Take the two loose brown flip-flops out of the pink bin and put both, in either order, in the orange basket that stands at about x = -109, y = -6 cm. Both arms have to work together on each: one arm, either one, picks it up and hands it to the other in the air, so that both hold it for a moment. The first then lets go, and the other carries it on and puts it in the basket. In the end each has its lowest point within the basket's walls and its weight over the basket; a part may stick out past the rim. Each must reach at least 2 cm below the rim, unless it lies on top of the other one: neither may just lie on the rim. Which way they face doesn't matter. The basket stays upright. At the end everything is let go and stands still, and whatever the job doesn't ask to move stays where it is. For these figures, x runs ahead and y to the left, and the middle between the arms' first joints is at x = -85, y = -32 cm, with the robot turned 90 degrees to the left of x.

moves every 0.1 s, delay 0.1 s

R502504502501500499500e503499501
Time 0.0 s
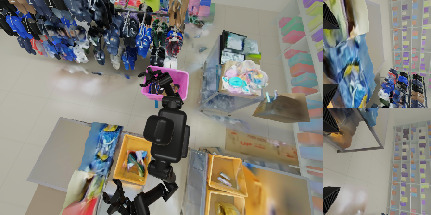C574 R440735383406527481480501598094e537761336 L398737169420528552554499584095e517755165

R506516507504500495500e512497502
R514533515508500489500e525492505
R523548520511500484500e536487507
R533561523514498480500e545481508
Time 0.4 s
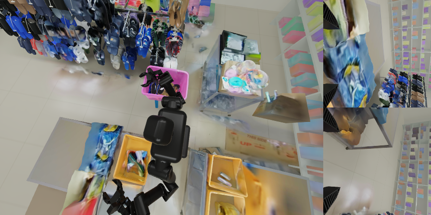C574 R443743387409537483480495598094e544758338 L398737169420528552554499584095e517755165

R543570523516495476500e550474509
R554575522517493472500e551467511
R564575519517489470500e550461512
R573573514516485470500e547456513
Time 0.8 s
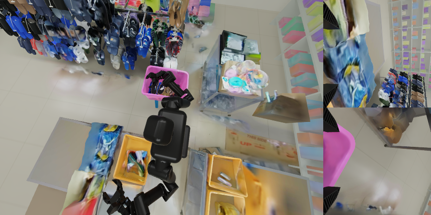C574 R461770397428569490467479592094e562747342 L398737169420528552554499584095e517755165

R581568510513483470500e541452513
R585560505510482470500e534452514
R585550502507481472500e526454514
R580540499504482475500e519458512
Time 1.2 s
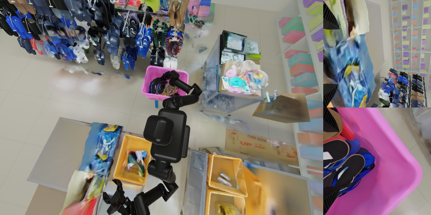C574 R493795401464593492437482576094e578729347 L398737169420528552554499584095e517755165

R571529498502485479500e514464510
R555519497501488485500e509473508
R534511498500493491500e505484505
R514504499500497496500e501493502
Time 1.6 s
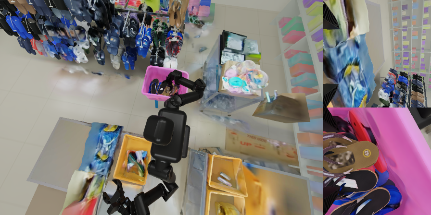C574 R517806400490599490421498561094e583717351 L398737169420528552554499584095e517755165

R503501500
hold
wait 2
R499507501500498500500e497502503
R495523501499494501500e490507510
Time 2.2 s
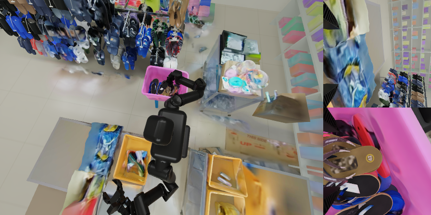C574 R519807400493599490420500559094e583716352 L398737169420528552554499584095e517755165

R491540501498490502500e482513517
R491550499497487502500e476516522
R495549497497487502500e474515522
R499539497497488501500e477511518
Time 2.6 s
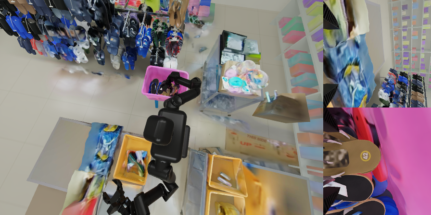C574 R516822400491599487411498546094e576720358 L398737169420528552554499584095e517755165

R502524497498492500500e484507512
R501510500e493503505
R500503500
hold
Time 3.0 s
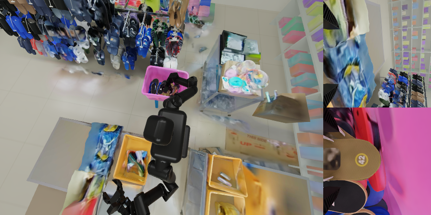C574 R517831399492598484407499537094e571723363 L398737169420528552554499584095e517755165

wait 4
R500502500
R500504500
R500504500
R499503500
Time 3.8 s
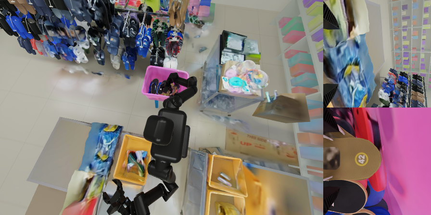C574 R516832399492598484407499537094e570723363 L398737169420528552554499584095e517755165

R499504499
R500504499
R500504499
R500503500
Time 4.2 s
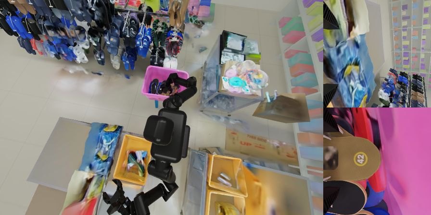C574 R516833399492598484407499537094e570724363 L398737169420528552554499584095e517755165

R499504499
R499504499
R500504499
R500503500500501500460
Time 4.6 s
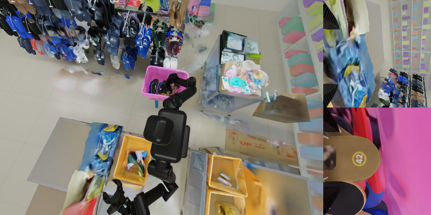C574 R516835399492598484407499537094e569724363 L398737169420528552554499584095e517755165

R500502500500500500460
R500501499500500500460
R500500499500500500460
R500500499500500500460
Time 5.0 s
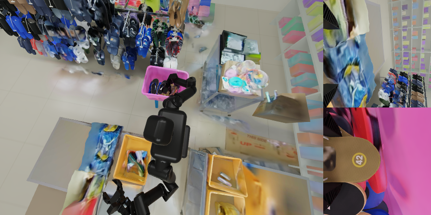C574 R516835399492598484407498537081e569725363 L398737169420528552554499584095e517755165

R500500499499500500460
hold
R500488500
R499476500
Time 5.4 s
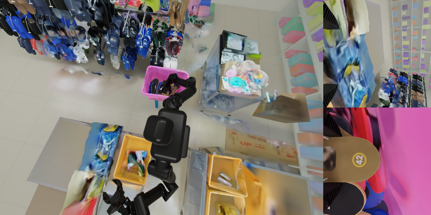C574 R516835398492598483407499537081e569724363 L398737169420528552554499584095e517755165

R491458503501496500490
R485448504501493500490
R475445507501489501490
R470448508500486501490
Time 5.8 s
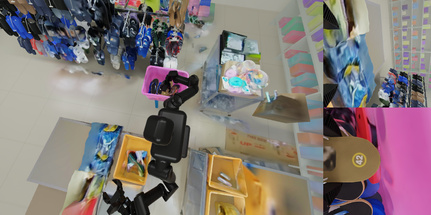C574 R512818399494598483405500531081e572718364 L398737169420528552554499584095e517755165

R466449509500484501490
R466450510501484501490
R466450509501484501490
R466451508501484500490
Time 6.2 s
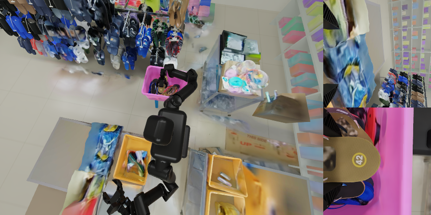C574 R501801401497598481401499513081e568712371 L398737169420528552554499584095e517755165

R472460508501488500490
R479470507500491501490
R490485504500495500490
R495494503
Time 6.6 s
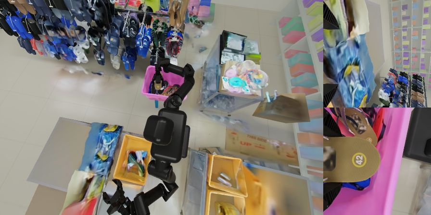C574 R490784404500598481400499494081e559707378 L398737169420528552554499584095e517755165

hold
hold
R492496501502498502490e498498502
R473486502506492505490e490494507
R447473499511482509490e479487514
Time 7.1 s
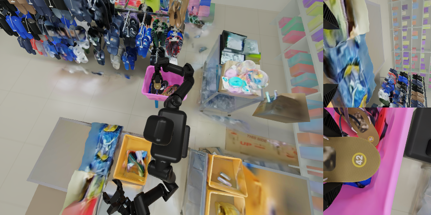C574 R487782404499599484400498491081e557705380 L398737169420528552554499584095e517755165

R421460490516472513490e467480519
R403450474519465517490e458474521
R394443450519458519490e450471520
R395440423519451520490e442470516
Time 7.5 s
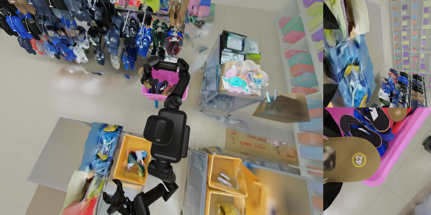C574 R454766398481598503415485450081e543697386 L398737169420528552554499584095e517755165

R405442397518447520490e437469510
R424447374515444520490e434470504
R449456360513443518490e434473497
R476465359512445515490e437474491
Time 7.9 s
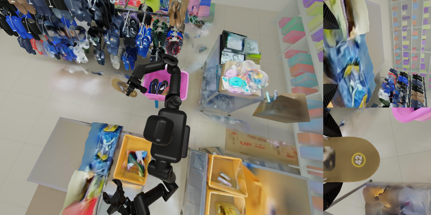C574 R418744354451587499478487403081e518685389 L398737169420528552554499584095e517755165

R499474366509448513490e441478486
R518485383508453510490e450483484
R527491407506461508490e459488484
R526495433504471506490e471492486
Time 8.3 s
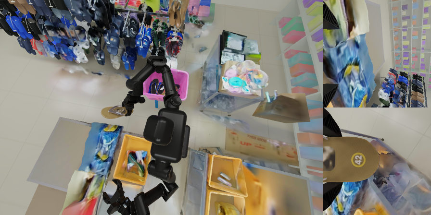C574 R419734303446580472548502412081e496677384 L398737169420528552554499584095e517755165

R517498462503483504490e483495491
R508499485501493501490e493498496
R502500496
hold
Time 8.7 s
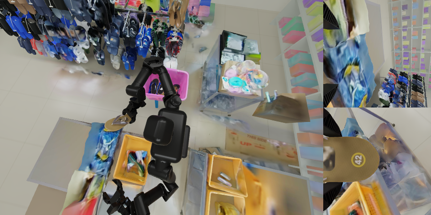C574 R425734290450579464565507425081e489675381 L398737169420528552554499584095e517755165

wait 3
L498499501499500501500e499500499
L491495504495501503500e495499497
L482490508489501506500e489498493
L474482514484502510500e483497490
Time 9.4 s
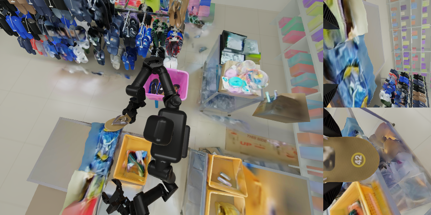C574 R425734289450579464565507425081e489675381 L396736169419529551554505584095e515754164

L470474523479504513500e479496488
L467467531475505517500e475494485
L467459542473506521500e473492484
L471454553471508523500e470489483
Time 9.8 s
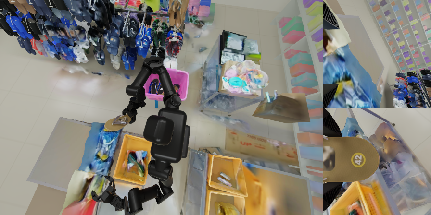C574 R425734289450579464565506425081e489675381 L383725177415527544552543574095e507752159

L479450564469511526500e469487483
L489450575469513529500e470485483
L501455584469515531500e471482483
L515463591470517531500e472480484
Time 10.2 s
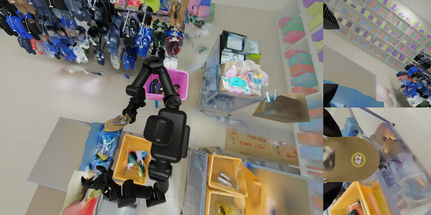C574 R425734289450579464565506425081e489675381 L375705203413513547533586538095e495747152

L528475593471519530500e474479485
L540488592471521529500e476478485
L548502586472522527500e478477486
L553514576475522524500e481477487
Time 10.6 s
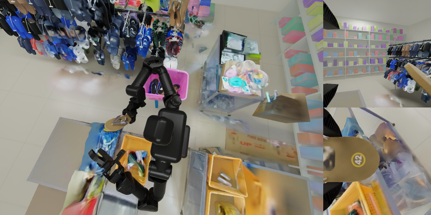C574 R425734289450579464565506425081e489675381 L384695235423502563500600497095e486739146

L553524563477521521500e485478489
L551531550479519517500e488480490
L546533538482517514500e491482492
L539530527486514511500e493485493
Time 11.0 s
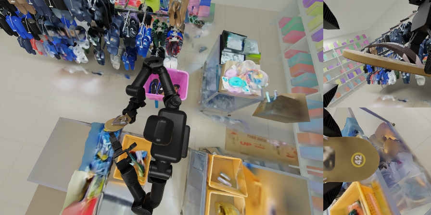C574 R425734289450579464565506425081e489675381 L407705263445507584462586468095e480730142

L528525517490510507500e496489495
L517515509494506504500e498494497
L507506503497503502500e499497499
L502501501
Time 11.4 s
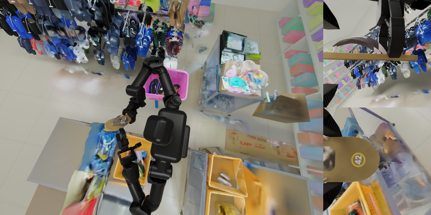C574 R425734289450579464565506425081e489675381 L417714270455513588450578463095e478726140

hold
hold
hold
hold
L500501502500500499480
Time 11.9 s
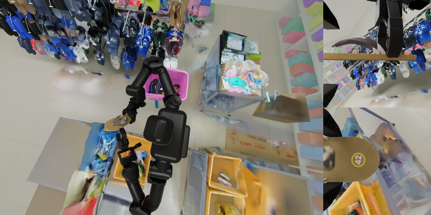C574 R425734289450579464565506425081e489675381 L417714270456513589449577463095e478726140

L499501503500500499480
L498500504500500499463
L498500504500499500472
L498500505500500500460
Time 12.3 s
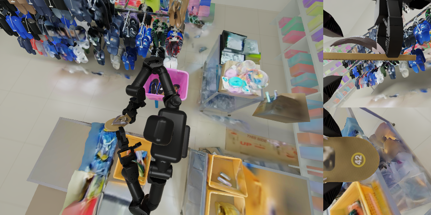C574 R425734289450579464565506425081e489675381 L416714271456514588450578462067e477727141

L498500505501500500467
L497500504500500500476
L498501503500500500461
L499500502500500500468
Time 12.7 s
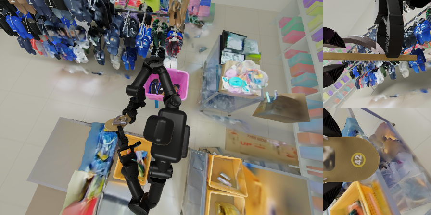C574 R425734289450579464565506425081e489675381 L416714272456514588450578462026e475729143

L500500501500500500479
L500499501500500500487
L500500501500500500486
L501500500501500500486
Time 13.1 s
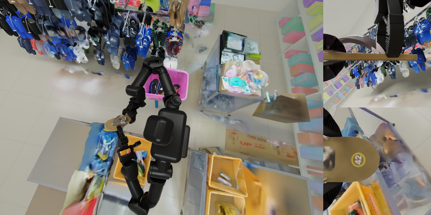C574 R425734289450579464565507424081e489675381 L415714273455514588450578462014e475730143

hold
hold
hold
hold
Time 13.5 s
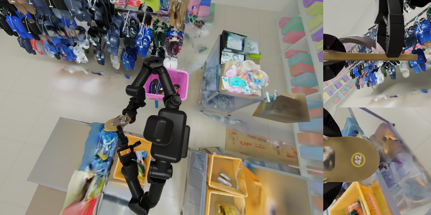C574 R425734289450579464565507425081e489675381 L415715273455514588450578463014e475730143

R500499500500500500514
R501499501500500500514
R504494503500500500512
R507490505500500500507
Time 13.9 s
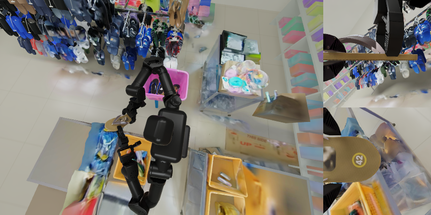C574 R425733289450579463565506425089e490675381 L416715273456514589450578463014e475730143

R510483509
R514479512
R511480511
R508485508
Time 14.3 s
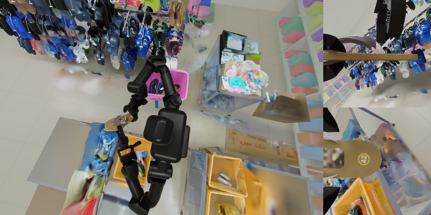C574 R430726292450578463565506425094e494673383 L416715273456514589450578463014e475730143

R504493505
R501498503
R501501502
hold
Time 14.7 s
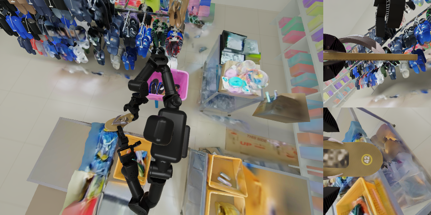C574 R431723293450578463565506425094e497672383 L416715273456514589450578463014e475730143

hold
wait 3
L499499500e500502501
L497498497501498497490e503507503
L496498493503497493490e508514506
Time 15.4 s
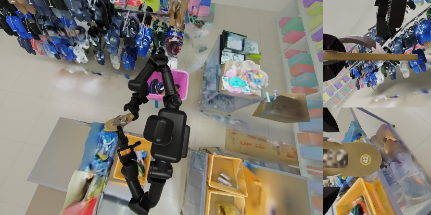C574 R431724294450578463565506425094e497672384 L415714272455514588451578463014e476731144

L495497488504495490490e515521509
L491499481505493487490e521526512
L490501474507492486490e529528514
L489506465507490484490e537528515
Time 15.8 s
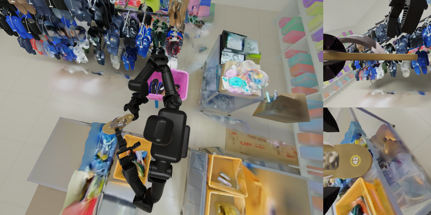C574 R431724294450578463565506425094e497672384 L413714267450516585466587465014e482739148

L489513455506488481490e544527517
L492519446505487480490e550524519
L496526439505486480490e556519520
L502532433504484480490e561513521
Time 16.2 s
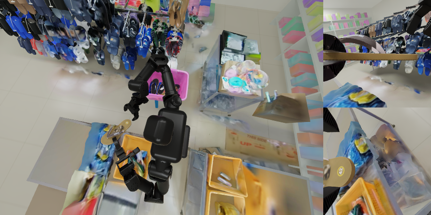C574 R431724294450578463565506425094e497672384 L409720248442523578497595469014e500749155

L511537429502484479490e563506521
L520538430501485480490e562500521
L526536433500485482490e559494521
L531534439498486483490e554489521
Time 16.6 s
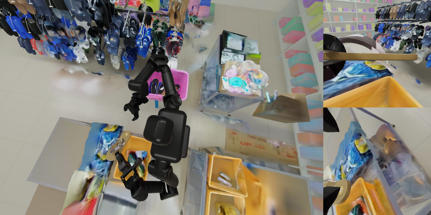C574 R431724294450578463565506425094e497672384 L415734220436539566530592475014e523751163

L533529447497488485490e547487519
L531522457497490488490e538486516
L526516469498493491490e528488513
L517509482499496495490e517492508
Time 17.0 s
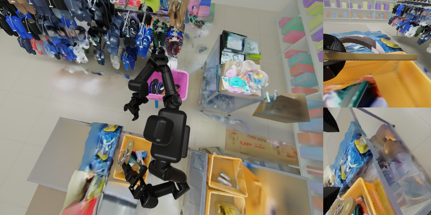C574 R431724294450578463565506425094e497672384 L427745200435554554551583479014e540747170

L507503493e507497504
L502501499
hold
hold
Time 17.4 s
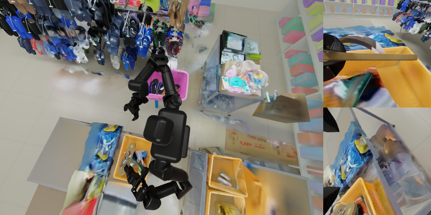C574 R431724294450578463565506425094e497672384 L430746197435556552554582480014e544745172

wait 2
L500504500e503497499
L498515499e510488494
L499529497500499500490e517478488
L505539498e521472487
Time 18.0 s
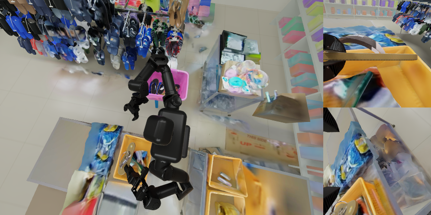C574 R431724294450578463565506425094e497672384 L429750197434554552553583481014e546743170

L511539499e518472488
L511528500e511480491
L507514501e504491495
L502504501
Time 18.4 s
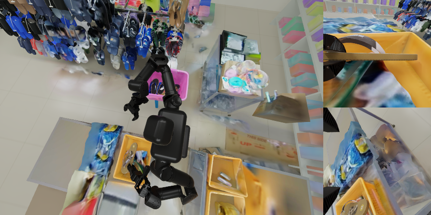C574 R431724294450578463565506425094e497672384 L432762196434555551554582481014e552734167

hold
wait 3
L500503501499502500490
L500507501
L500507500
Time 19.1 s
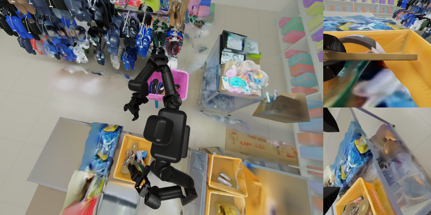C574 R431724294450578463565506425094e497672384 L432764196435556552554582479014e552733166

L500506500e502490491
L500503500500500501540e502489491
L502503500500500499540
L501501501500500499540
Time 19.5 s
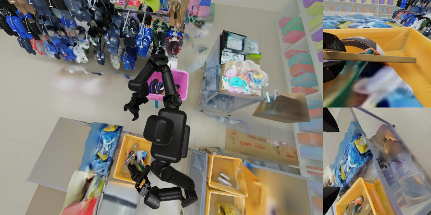C574 R431724294450578463565506425094e497672384 L432765196435555552553582479027e552731163

L500501500500500500533
L500501500500500500520
L500501500500500500512
hold
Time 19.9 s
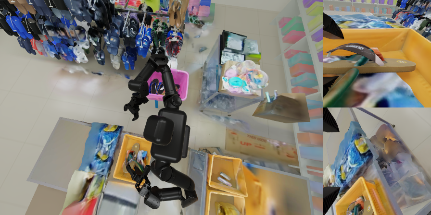C574 R431724294450578463565506425094e497672384 L432765197435555552553582479067e552731163

hold
hold
hold
hold
L503497497500500500524
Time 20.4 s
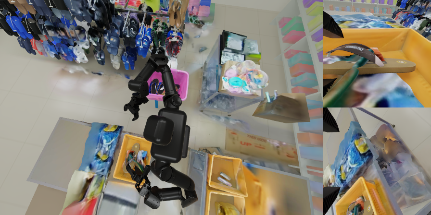C574 R431724294450578463565506425094e497672384 L432765197435555552553582479070e552731163

L507493495500500500524
L511488491499500500519
L513485489499500500509e511475493
L512475489e512470490
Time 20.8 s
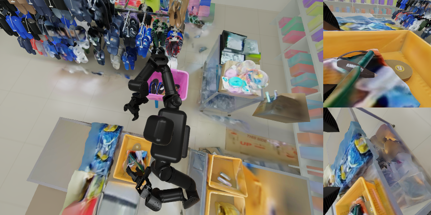C574 R431724294450578463565506425094e497672384 L435762194435555553553582480093e554727163

L512467491
L508461494
L504461496
L501477498
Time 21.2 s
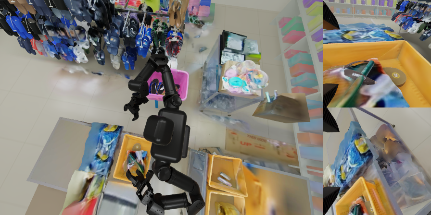C574 R431724294450578463565506425094e497672384 L438748191435555553553582480094e558718161

L501493500e500491495
L501500500e500494497
hold
hold
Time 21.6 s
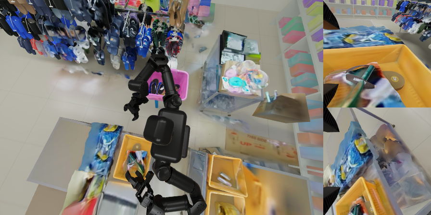C574 R431724294450578463565506425094e497672384 L439744191435555552553582479094e559714160

hold
R498501502499503499500e501501501
R495504508494509495500e508507504
R490508519487517491500e518515509
R485515533481527486500e529522513
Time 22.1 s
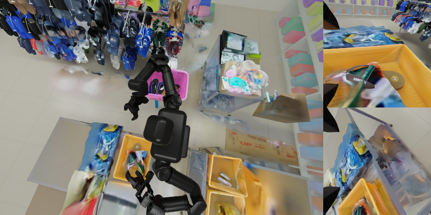C574 R430724296450578463559499419094e500674385 L439744191435556552553582479094e559714159

R482524548477535482500e538527513
R482535565474543480500e547529511
R488548585473550477500e555530508
R502563602474556474500e561527502
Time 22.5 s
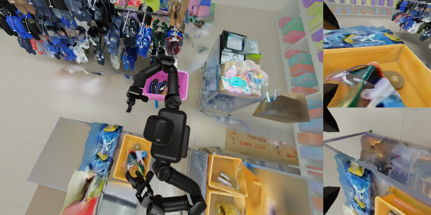C574 R423732313450578462515465408094e513683389 L439744191435556552553582479094e559714159

R523577617476560472500e566522495
R551588622478562471500e569518488
R582595619480563470500e569513481
R558558568489536482500e540505487
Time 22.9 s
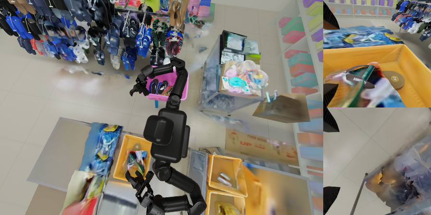C574 R435765364456586476424450460094e542693387 L439744191435556552553582479094e559714159

R576556559491535481500e538501484
R609564566488546477500e547499476
R589551550493533481500e536498481
R588540532494529483500e529496482
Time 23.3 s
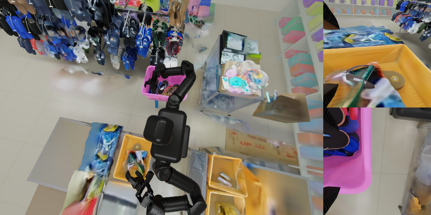C574 R465787389469594484405471512094e559694380 L439744191435556552553582479094e559714159

R607539528492536481500e533493476
R630542525492539478500e536491472
R597525510494528484500e525492479
R558513503497516490500e513494488
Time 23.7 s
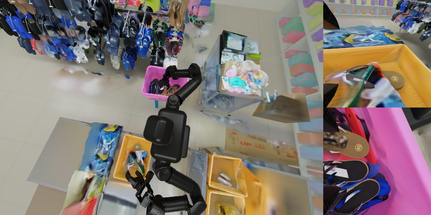C574 R510803401488598484420500560094e572692371 L439744191435556552553582479094e559714159

R523505501499506496500e505497495
R505501500
hold
hold
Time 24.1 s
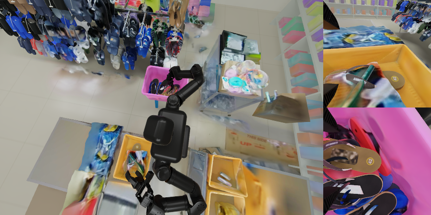C574 R520806402492598483426506567094e575691369 L439744191435556552553582479094e559714159

hold
R501507500500502500500e500504500
R500525497500507501500e498516501
R498546494500511501500e495529502
R497558489500512499500e490538504
R497559489501510498500e487538504
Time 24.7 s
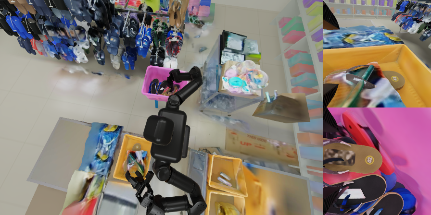C574 R521818401490598485434505575094e574698369 L439744191435556552553582479094e559714159

R497549490501507498500e487532504
R498532494501504498500e490520503
R498513498e495509502
R498503500
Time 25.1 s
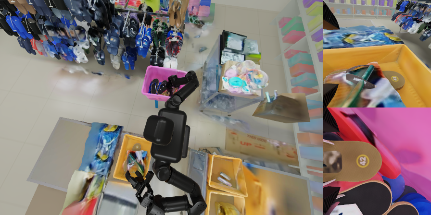C574 R520835397492599487442506581094e570709370 L439744191435556552553582479094e559714159

R498500502
R499500502
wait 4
R499502500
R499504500
R499504500
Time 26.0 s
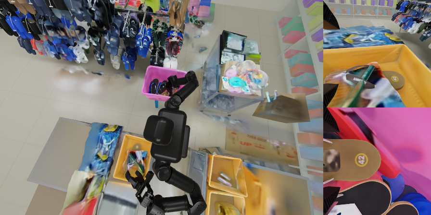C574 R520836397491599487442506581094e570710370 L439744191435556552553582479094e559714159

R500503501
R499504500
R499505499
R499505499
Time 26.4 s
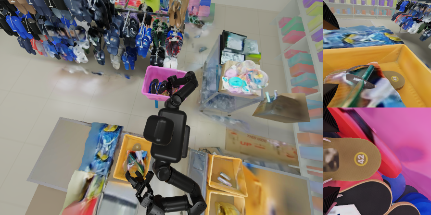C574 R520837398492599487442506581094e569711371 L439744191435556552553582479094e559714159

R500504500
R500503500
R499504499
R499504499
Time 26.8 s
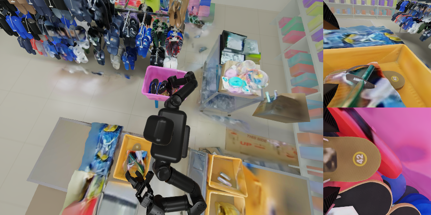C574 R520839397492599487442506581094e568712371 L439744191435556552553582479094e559714159

R500503499501500500460
R500502500501500500460
R500501499500500500460
R500501499499500500460
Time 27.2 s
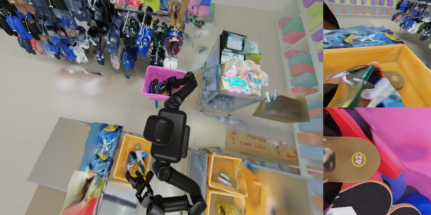C574 R519840398491599488442505581081e568712371 L439744191435556552553582479094e559714159

R500500499499500500460
R500500499500500500460
hold
R500492499
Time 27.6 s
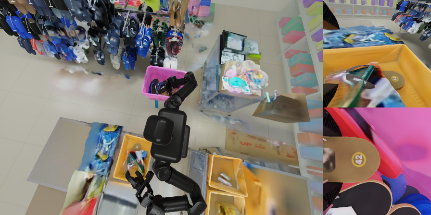C574 R519840398492599488442505581081e568712371 L439744191435556552553582479094e559714159

R500483499
R496466500500497500490
R492453501500495500490
R482448505500491500490
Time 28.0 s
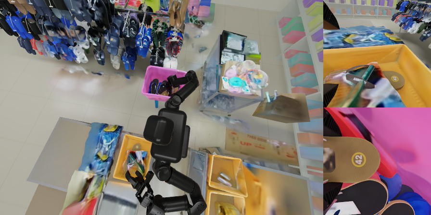C574 R518830397492599487440505580081e570707371 L439744191435556552553582479094e559714159

R478449506500488500490
R472450507501485500490
R471451507501484500490
R469451507501483501490
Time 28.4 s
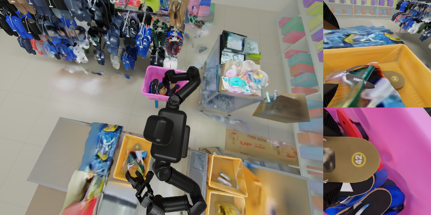C574 R511813399494599486429506570081e572698371 L439744191435556552553582479094e559714159

R470451508501484501490
R471452507501485500490
R471454507501485500490
R478465506501488501490
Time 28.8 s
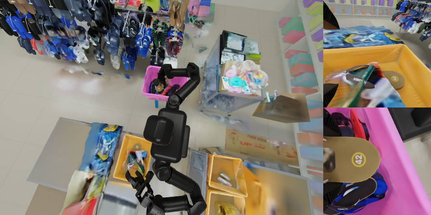C574 R498791401498599485414506550081e569694374 L439744191435556552553582479094e559714159

R485476506501492501490
R494489503500497500490
R496496502
hold
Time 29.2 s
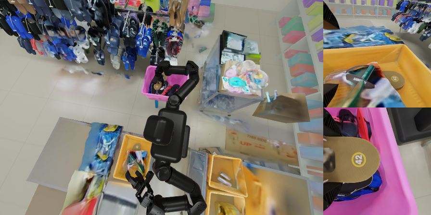C574 R492783402499599485409505541081e566693376 L439744191435556552553582479094e559714159

hold
hold
R491497499501497501490e497500502
R466492495505488506490e488501508
R432483488510475512490e476502516
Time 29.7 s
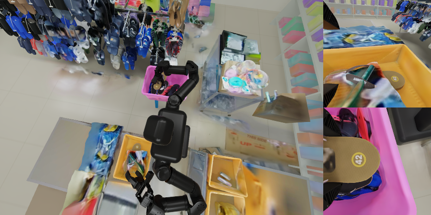C574 R489783402498599486408503538081e564693377 L439744191435556552553582479094e559714159

R402471473513463518490e462502522
R383458453515453523490e450500524
R378446427517446526490e441497523
R385437401518441528490e433492520
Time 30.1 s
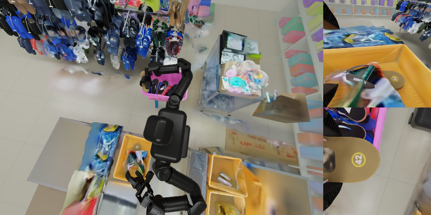C574 R450770388475597498405475481081e549693385 L439744191435556552553582479094e559714159

R435459433511463517490e459494510
R452459422511462516490e457491506
R452451392517447521490e441484504
R468461411511460515490e455487502
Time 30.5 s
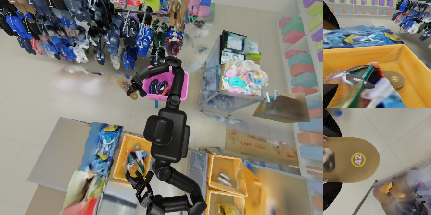C574 R420751353451587491449463423081e528689390 L439744191435556552553582479094e559714159

R488469422512463513490e459484497
R498469403518451516490e448477492
R512468388521443517490e440471486
R521480415520452514490e451472483
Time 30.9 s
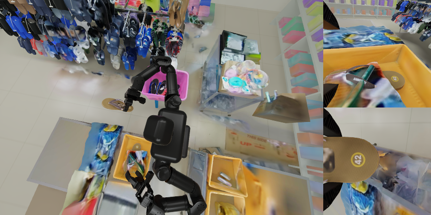C574 R416737314445579473517479404081e506682388 L439744191435556552553582479094e559714159

R524489438517462511490e461476482
R520494458514472508490e472481485
R513497477509483505490e484488490
R504498491503494503490e494495496
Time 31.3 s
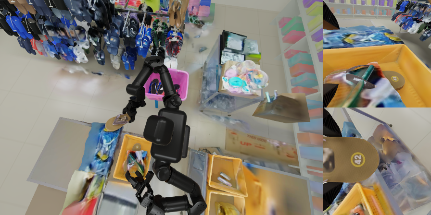C574 R424734291450579464563504422081e491673381 L439744191435556552553582479094e559714159

hold
hold
hold
hold
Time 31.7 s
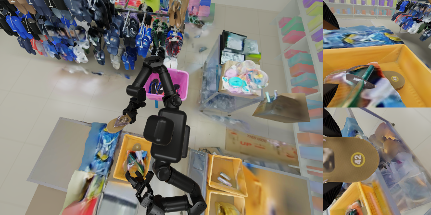C574 R425734289450579464565507424081e490672381 L439744191435556552553582479094e558715159

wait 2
L498500503501501500500e497502498
L492501510501502502500e492509496
L484501520502504505500e486519494
L478499533503507509500e478528492
L473495544503509511500e470534490
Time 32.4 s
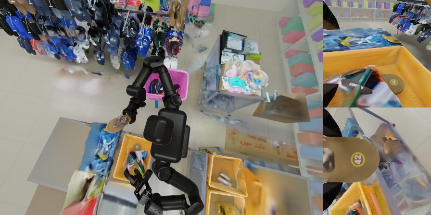C574 R425734289450578464565507424081e490672381 L434745196435552555549585478094e554719157

L470490553503510513500e462537490
L470484561502512516500e454538490
L472478566501514518500e448536490
L476472569500514520500e442531491
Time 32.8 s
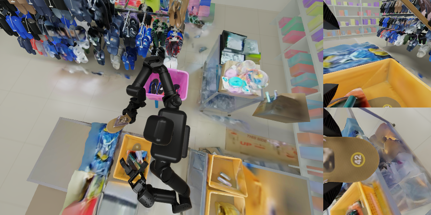C574 R425734289450578464565507424081e490672381 L422741217435538565528592473094e539733153

L482468569499514521500e440525492
L490466568497514522500e439518493
L496465563496513522500e440511493
L502466558496513522500e443504494
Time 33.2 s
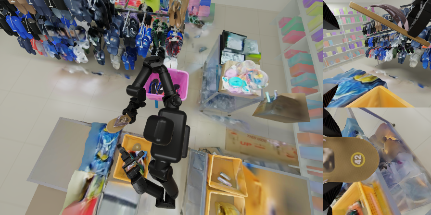C574 R425734289450578464565507424081e490672381 L415730243439523576494594467094e516742149

L506470550496512522500e448499495
L509474542496510520500e455495496
L511479534496508517500e462492496
L510483527496506514500e470492497
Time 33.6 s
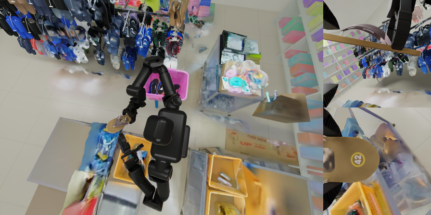C574 R425734289450578464565507424081e490672381 L416719262445511583462585464094e496741147

L508488519497505510500e478493498
L506493511499503506500e488495499
L502497504500501503500e496498499
hold
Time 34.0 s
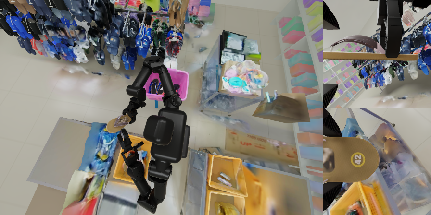C574 R425734289450578464565507424081e490672381 L419715268449507585450578463094e488739146

hold
hold
hold
L499500502499501500480
L498501504499501500480
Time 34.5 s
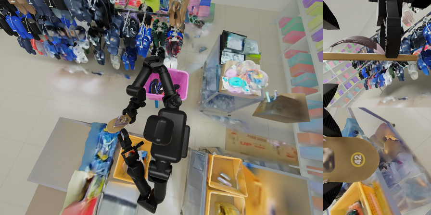C574 R425734289450578464565507424081e490672381 L419714269449507586449578464093e488739146

L497501504500500500464
L498501504500500500472
L497501504500500500460
L497501505500500500467
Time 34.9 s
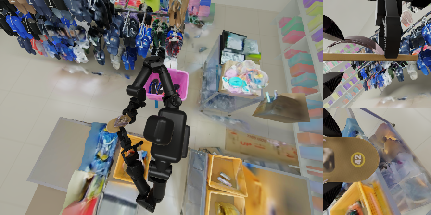C574 R425734289450578464565507424081e490672381 L418715270450507586448578464056e486739147

L497501504500500499477
L498500503500500499462
L499500502500500500468
L500500501500500500479
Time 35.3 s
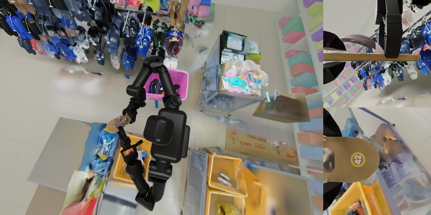C574 R425734289449578464565507424081e490672381 L417715272449507586449578463018e484741148

L500500501500500500486e502505504
L500500501500500500486e502505504
L501500500500500500486
hold
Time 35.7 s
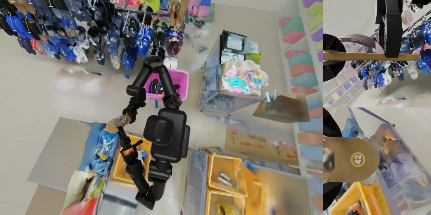C574 R425734290449578464565507424081e490672381 L417715272449507586449577463014e484742149

hold
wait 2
R500499500500499500514
R501499500500499500514
R504494502500500500512
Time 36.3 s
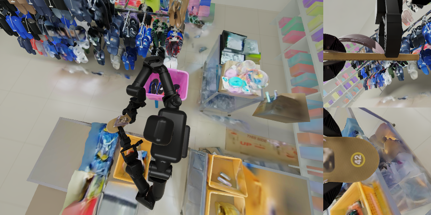C574 R425733289449578464565507424084e491672381 L417715272449508586449577463014e484742149

R507491505500500499507
R510484509
R514478511
R512480509
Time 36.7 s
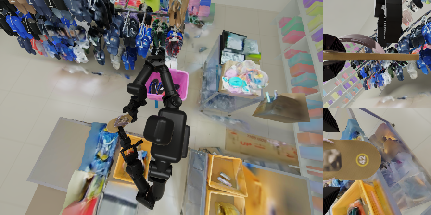C574 R428728292450579464565506424094e494671382 L417715272449508586449577463014e485742149

R509485506
R505494503
R502498502
R501501501
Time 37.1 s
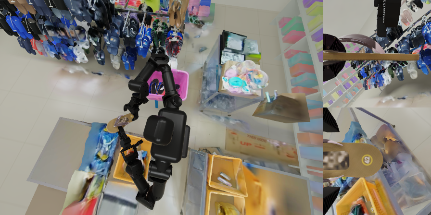C574 R431723294450578463565507424094e498669383 L417715272449508586449577463014e485742149

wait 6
L498500499501499499490e502502501
L495501493502498496490e506505503
L491503485502495491490e513509505
L485507476503492487490e519512507
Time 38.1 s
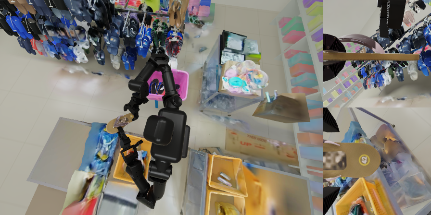C574 R431723294450578463565506425094e498669383 L416715270448508585453580464014e487743150

L484509469504491485490e527513509
L484515460504489482490e534514510
L486519451504487480490e541513511
L491524443504486479490e547510512
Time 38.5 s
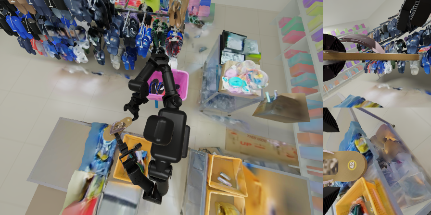C574 R431724294450578463565506425094e498669383 L411719257440516578478591464014e498748154

L497529437504486478490e551506513
L504532433504486478490e554502514
L512534431503486478490e555497515
L520533432501486479490e554492515
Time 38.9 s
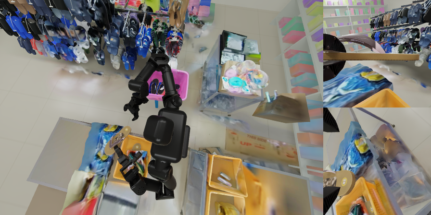C574 R431724294450579463565506425094e498669383 L412730232434532568514594470014e518751160

L526530436500486481490e551488515
L530525442500488483490e547485515
L532521450499490485490e541484513
L529516458499491488490e533484511
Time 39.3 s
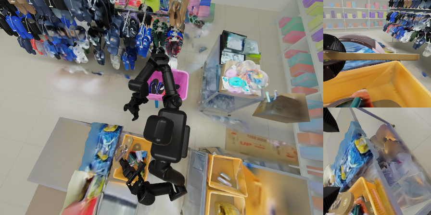C574 R431724294450579463565506425094e498669383 L423741208434548557543587477014e537747166

L524511470499494491490e525487509
L515507482499497495490e514492505
L506503492e506497502
L502501498
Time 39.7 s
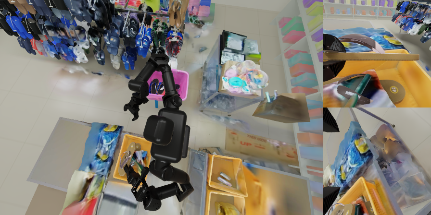C574 R431724294450579463565506425094e498669383 L431744198435555552554582480014e546742169

hold
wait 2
L499505500e502498499
L497516499e505492495
L496529499e510485492
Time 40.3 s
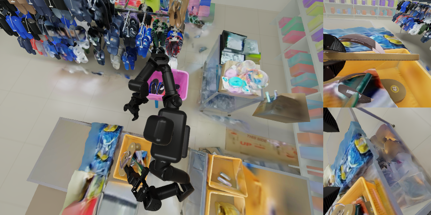C574 R431724294450579463565506425094e498669383 L430746197435555552553582480014e547741169

L500538500e512481490
L505538502e512481491
L506528502e508486494
L504513502e503494497
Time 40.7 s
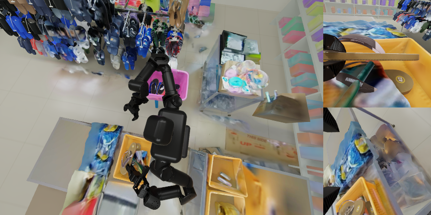C574 R431724294450579463565506425094e498669383 L430759197434555552553582480014e550735166

L502503501
L501500501
L500500501
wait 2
L500504501
L500507501500501501490
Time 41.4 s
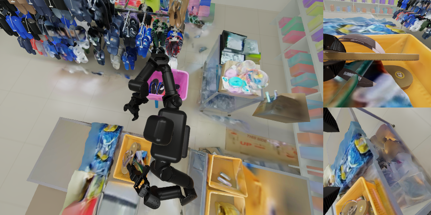C574 R431724294450579463565506425094e498669383 L431761197435556552554582480014e551734165

L500508501e499494492
L499507501e500491490
L501506500500501499540
L501503500500500499540
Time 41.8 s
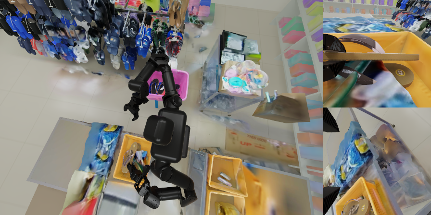C574 R431724294450579463565506425094e498669383 L430763198435555553553582479016e551732163

L501502499500500499540
L500501500500500499533
L500501500500500500520
L500501500500500500511
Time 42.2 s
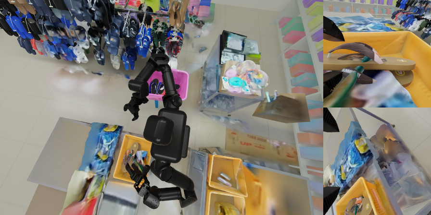C574 R431724294450579463565506425094e498669383 L431763198435555553553582479062e551732163

hold
hold
hold
hold
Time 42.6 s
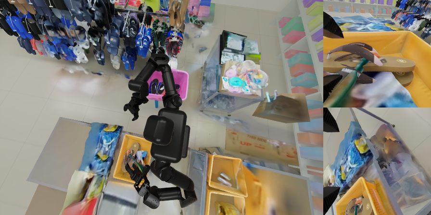C574 R431724294450579463565506425094e498669383 L431763198435555553553582479069e551732163

L503497497500500500525
L506494494500500500525
L511489490499500500520
L513486489499500500509e512477495
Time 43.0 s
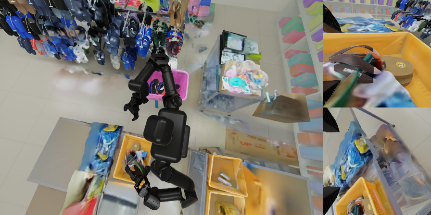C574 R431724294450579463565506425094e498669383 L432762197435555553553582480085e552731163

L513475489e512472492
L512467491
L507462494
L503461496
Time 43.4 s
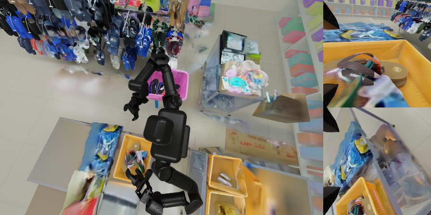C574 R431724294450579463565506425094e498669383 L437750193435555553553582480095e556721161

L501477498
L501493499e501491496
Le501494498
hold
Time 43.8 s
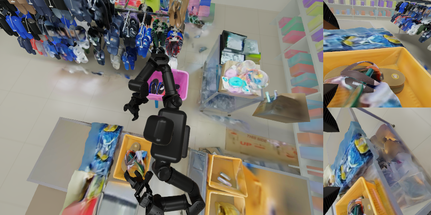C574 R431724294450579463565506425094e498669383 L437742192435555553553582479095e557717159

hold
hold
hold
hold
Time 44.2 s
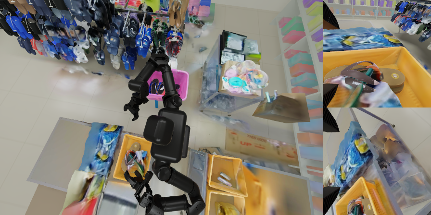C574 R431724294450579463565506425094e498669383 L437742192435555553553582479095e557717159

hold
hold
hold
hold
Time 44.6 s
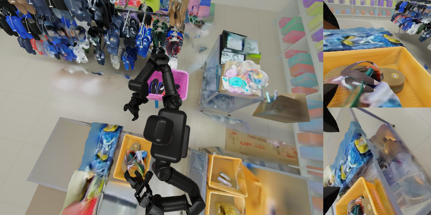C574 R431724294450579463565506425094e498669383 L437742192435555553553582479095e557716159

hold
hold
hold
hold
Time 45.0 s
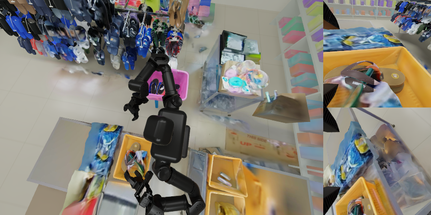C574 R431724294450579463565506425094e498669383 L437742192435555553553582479095e557716159

done
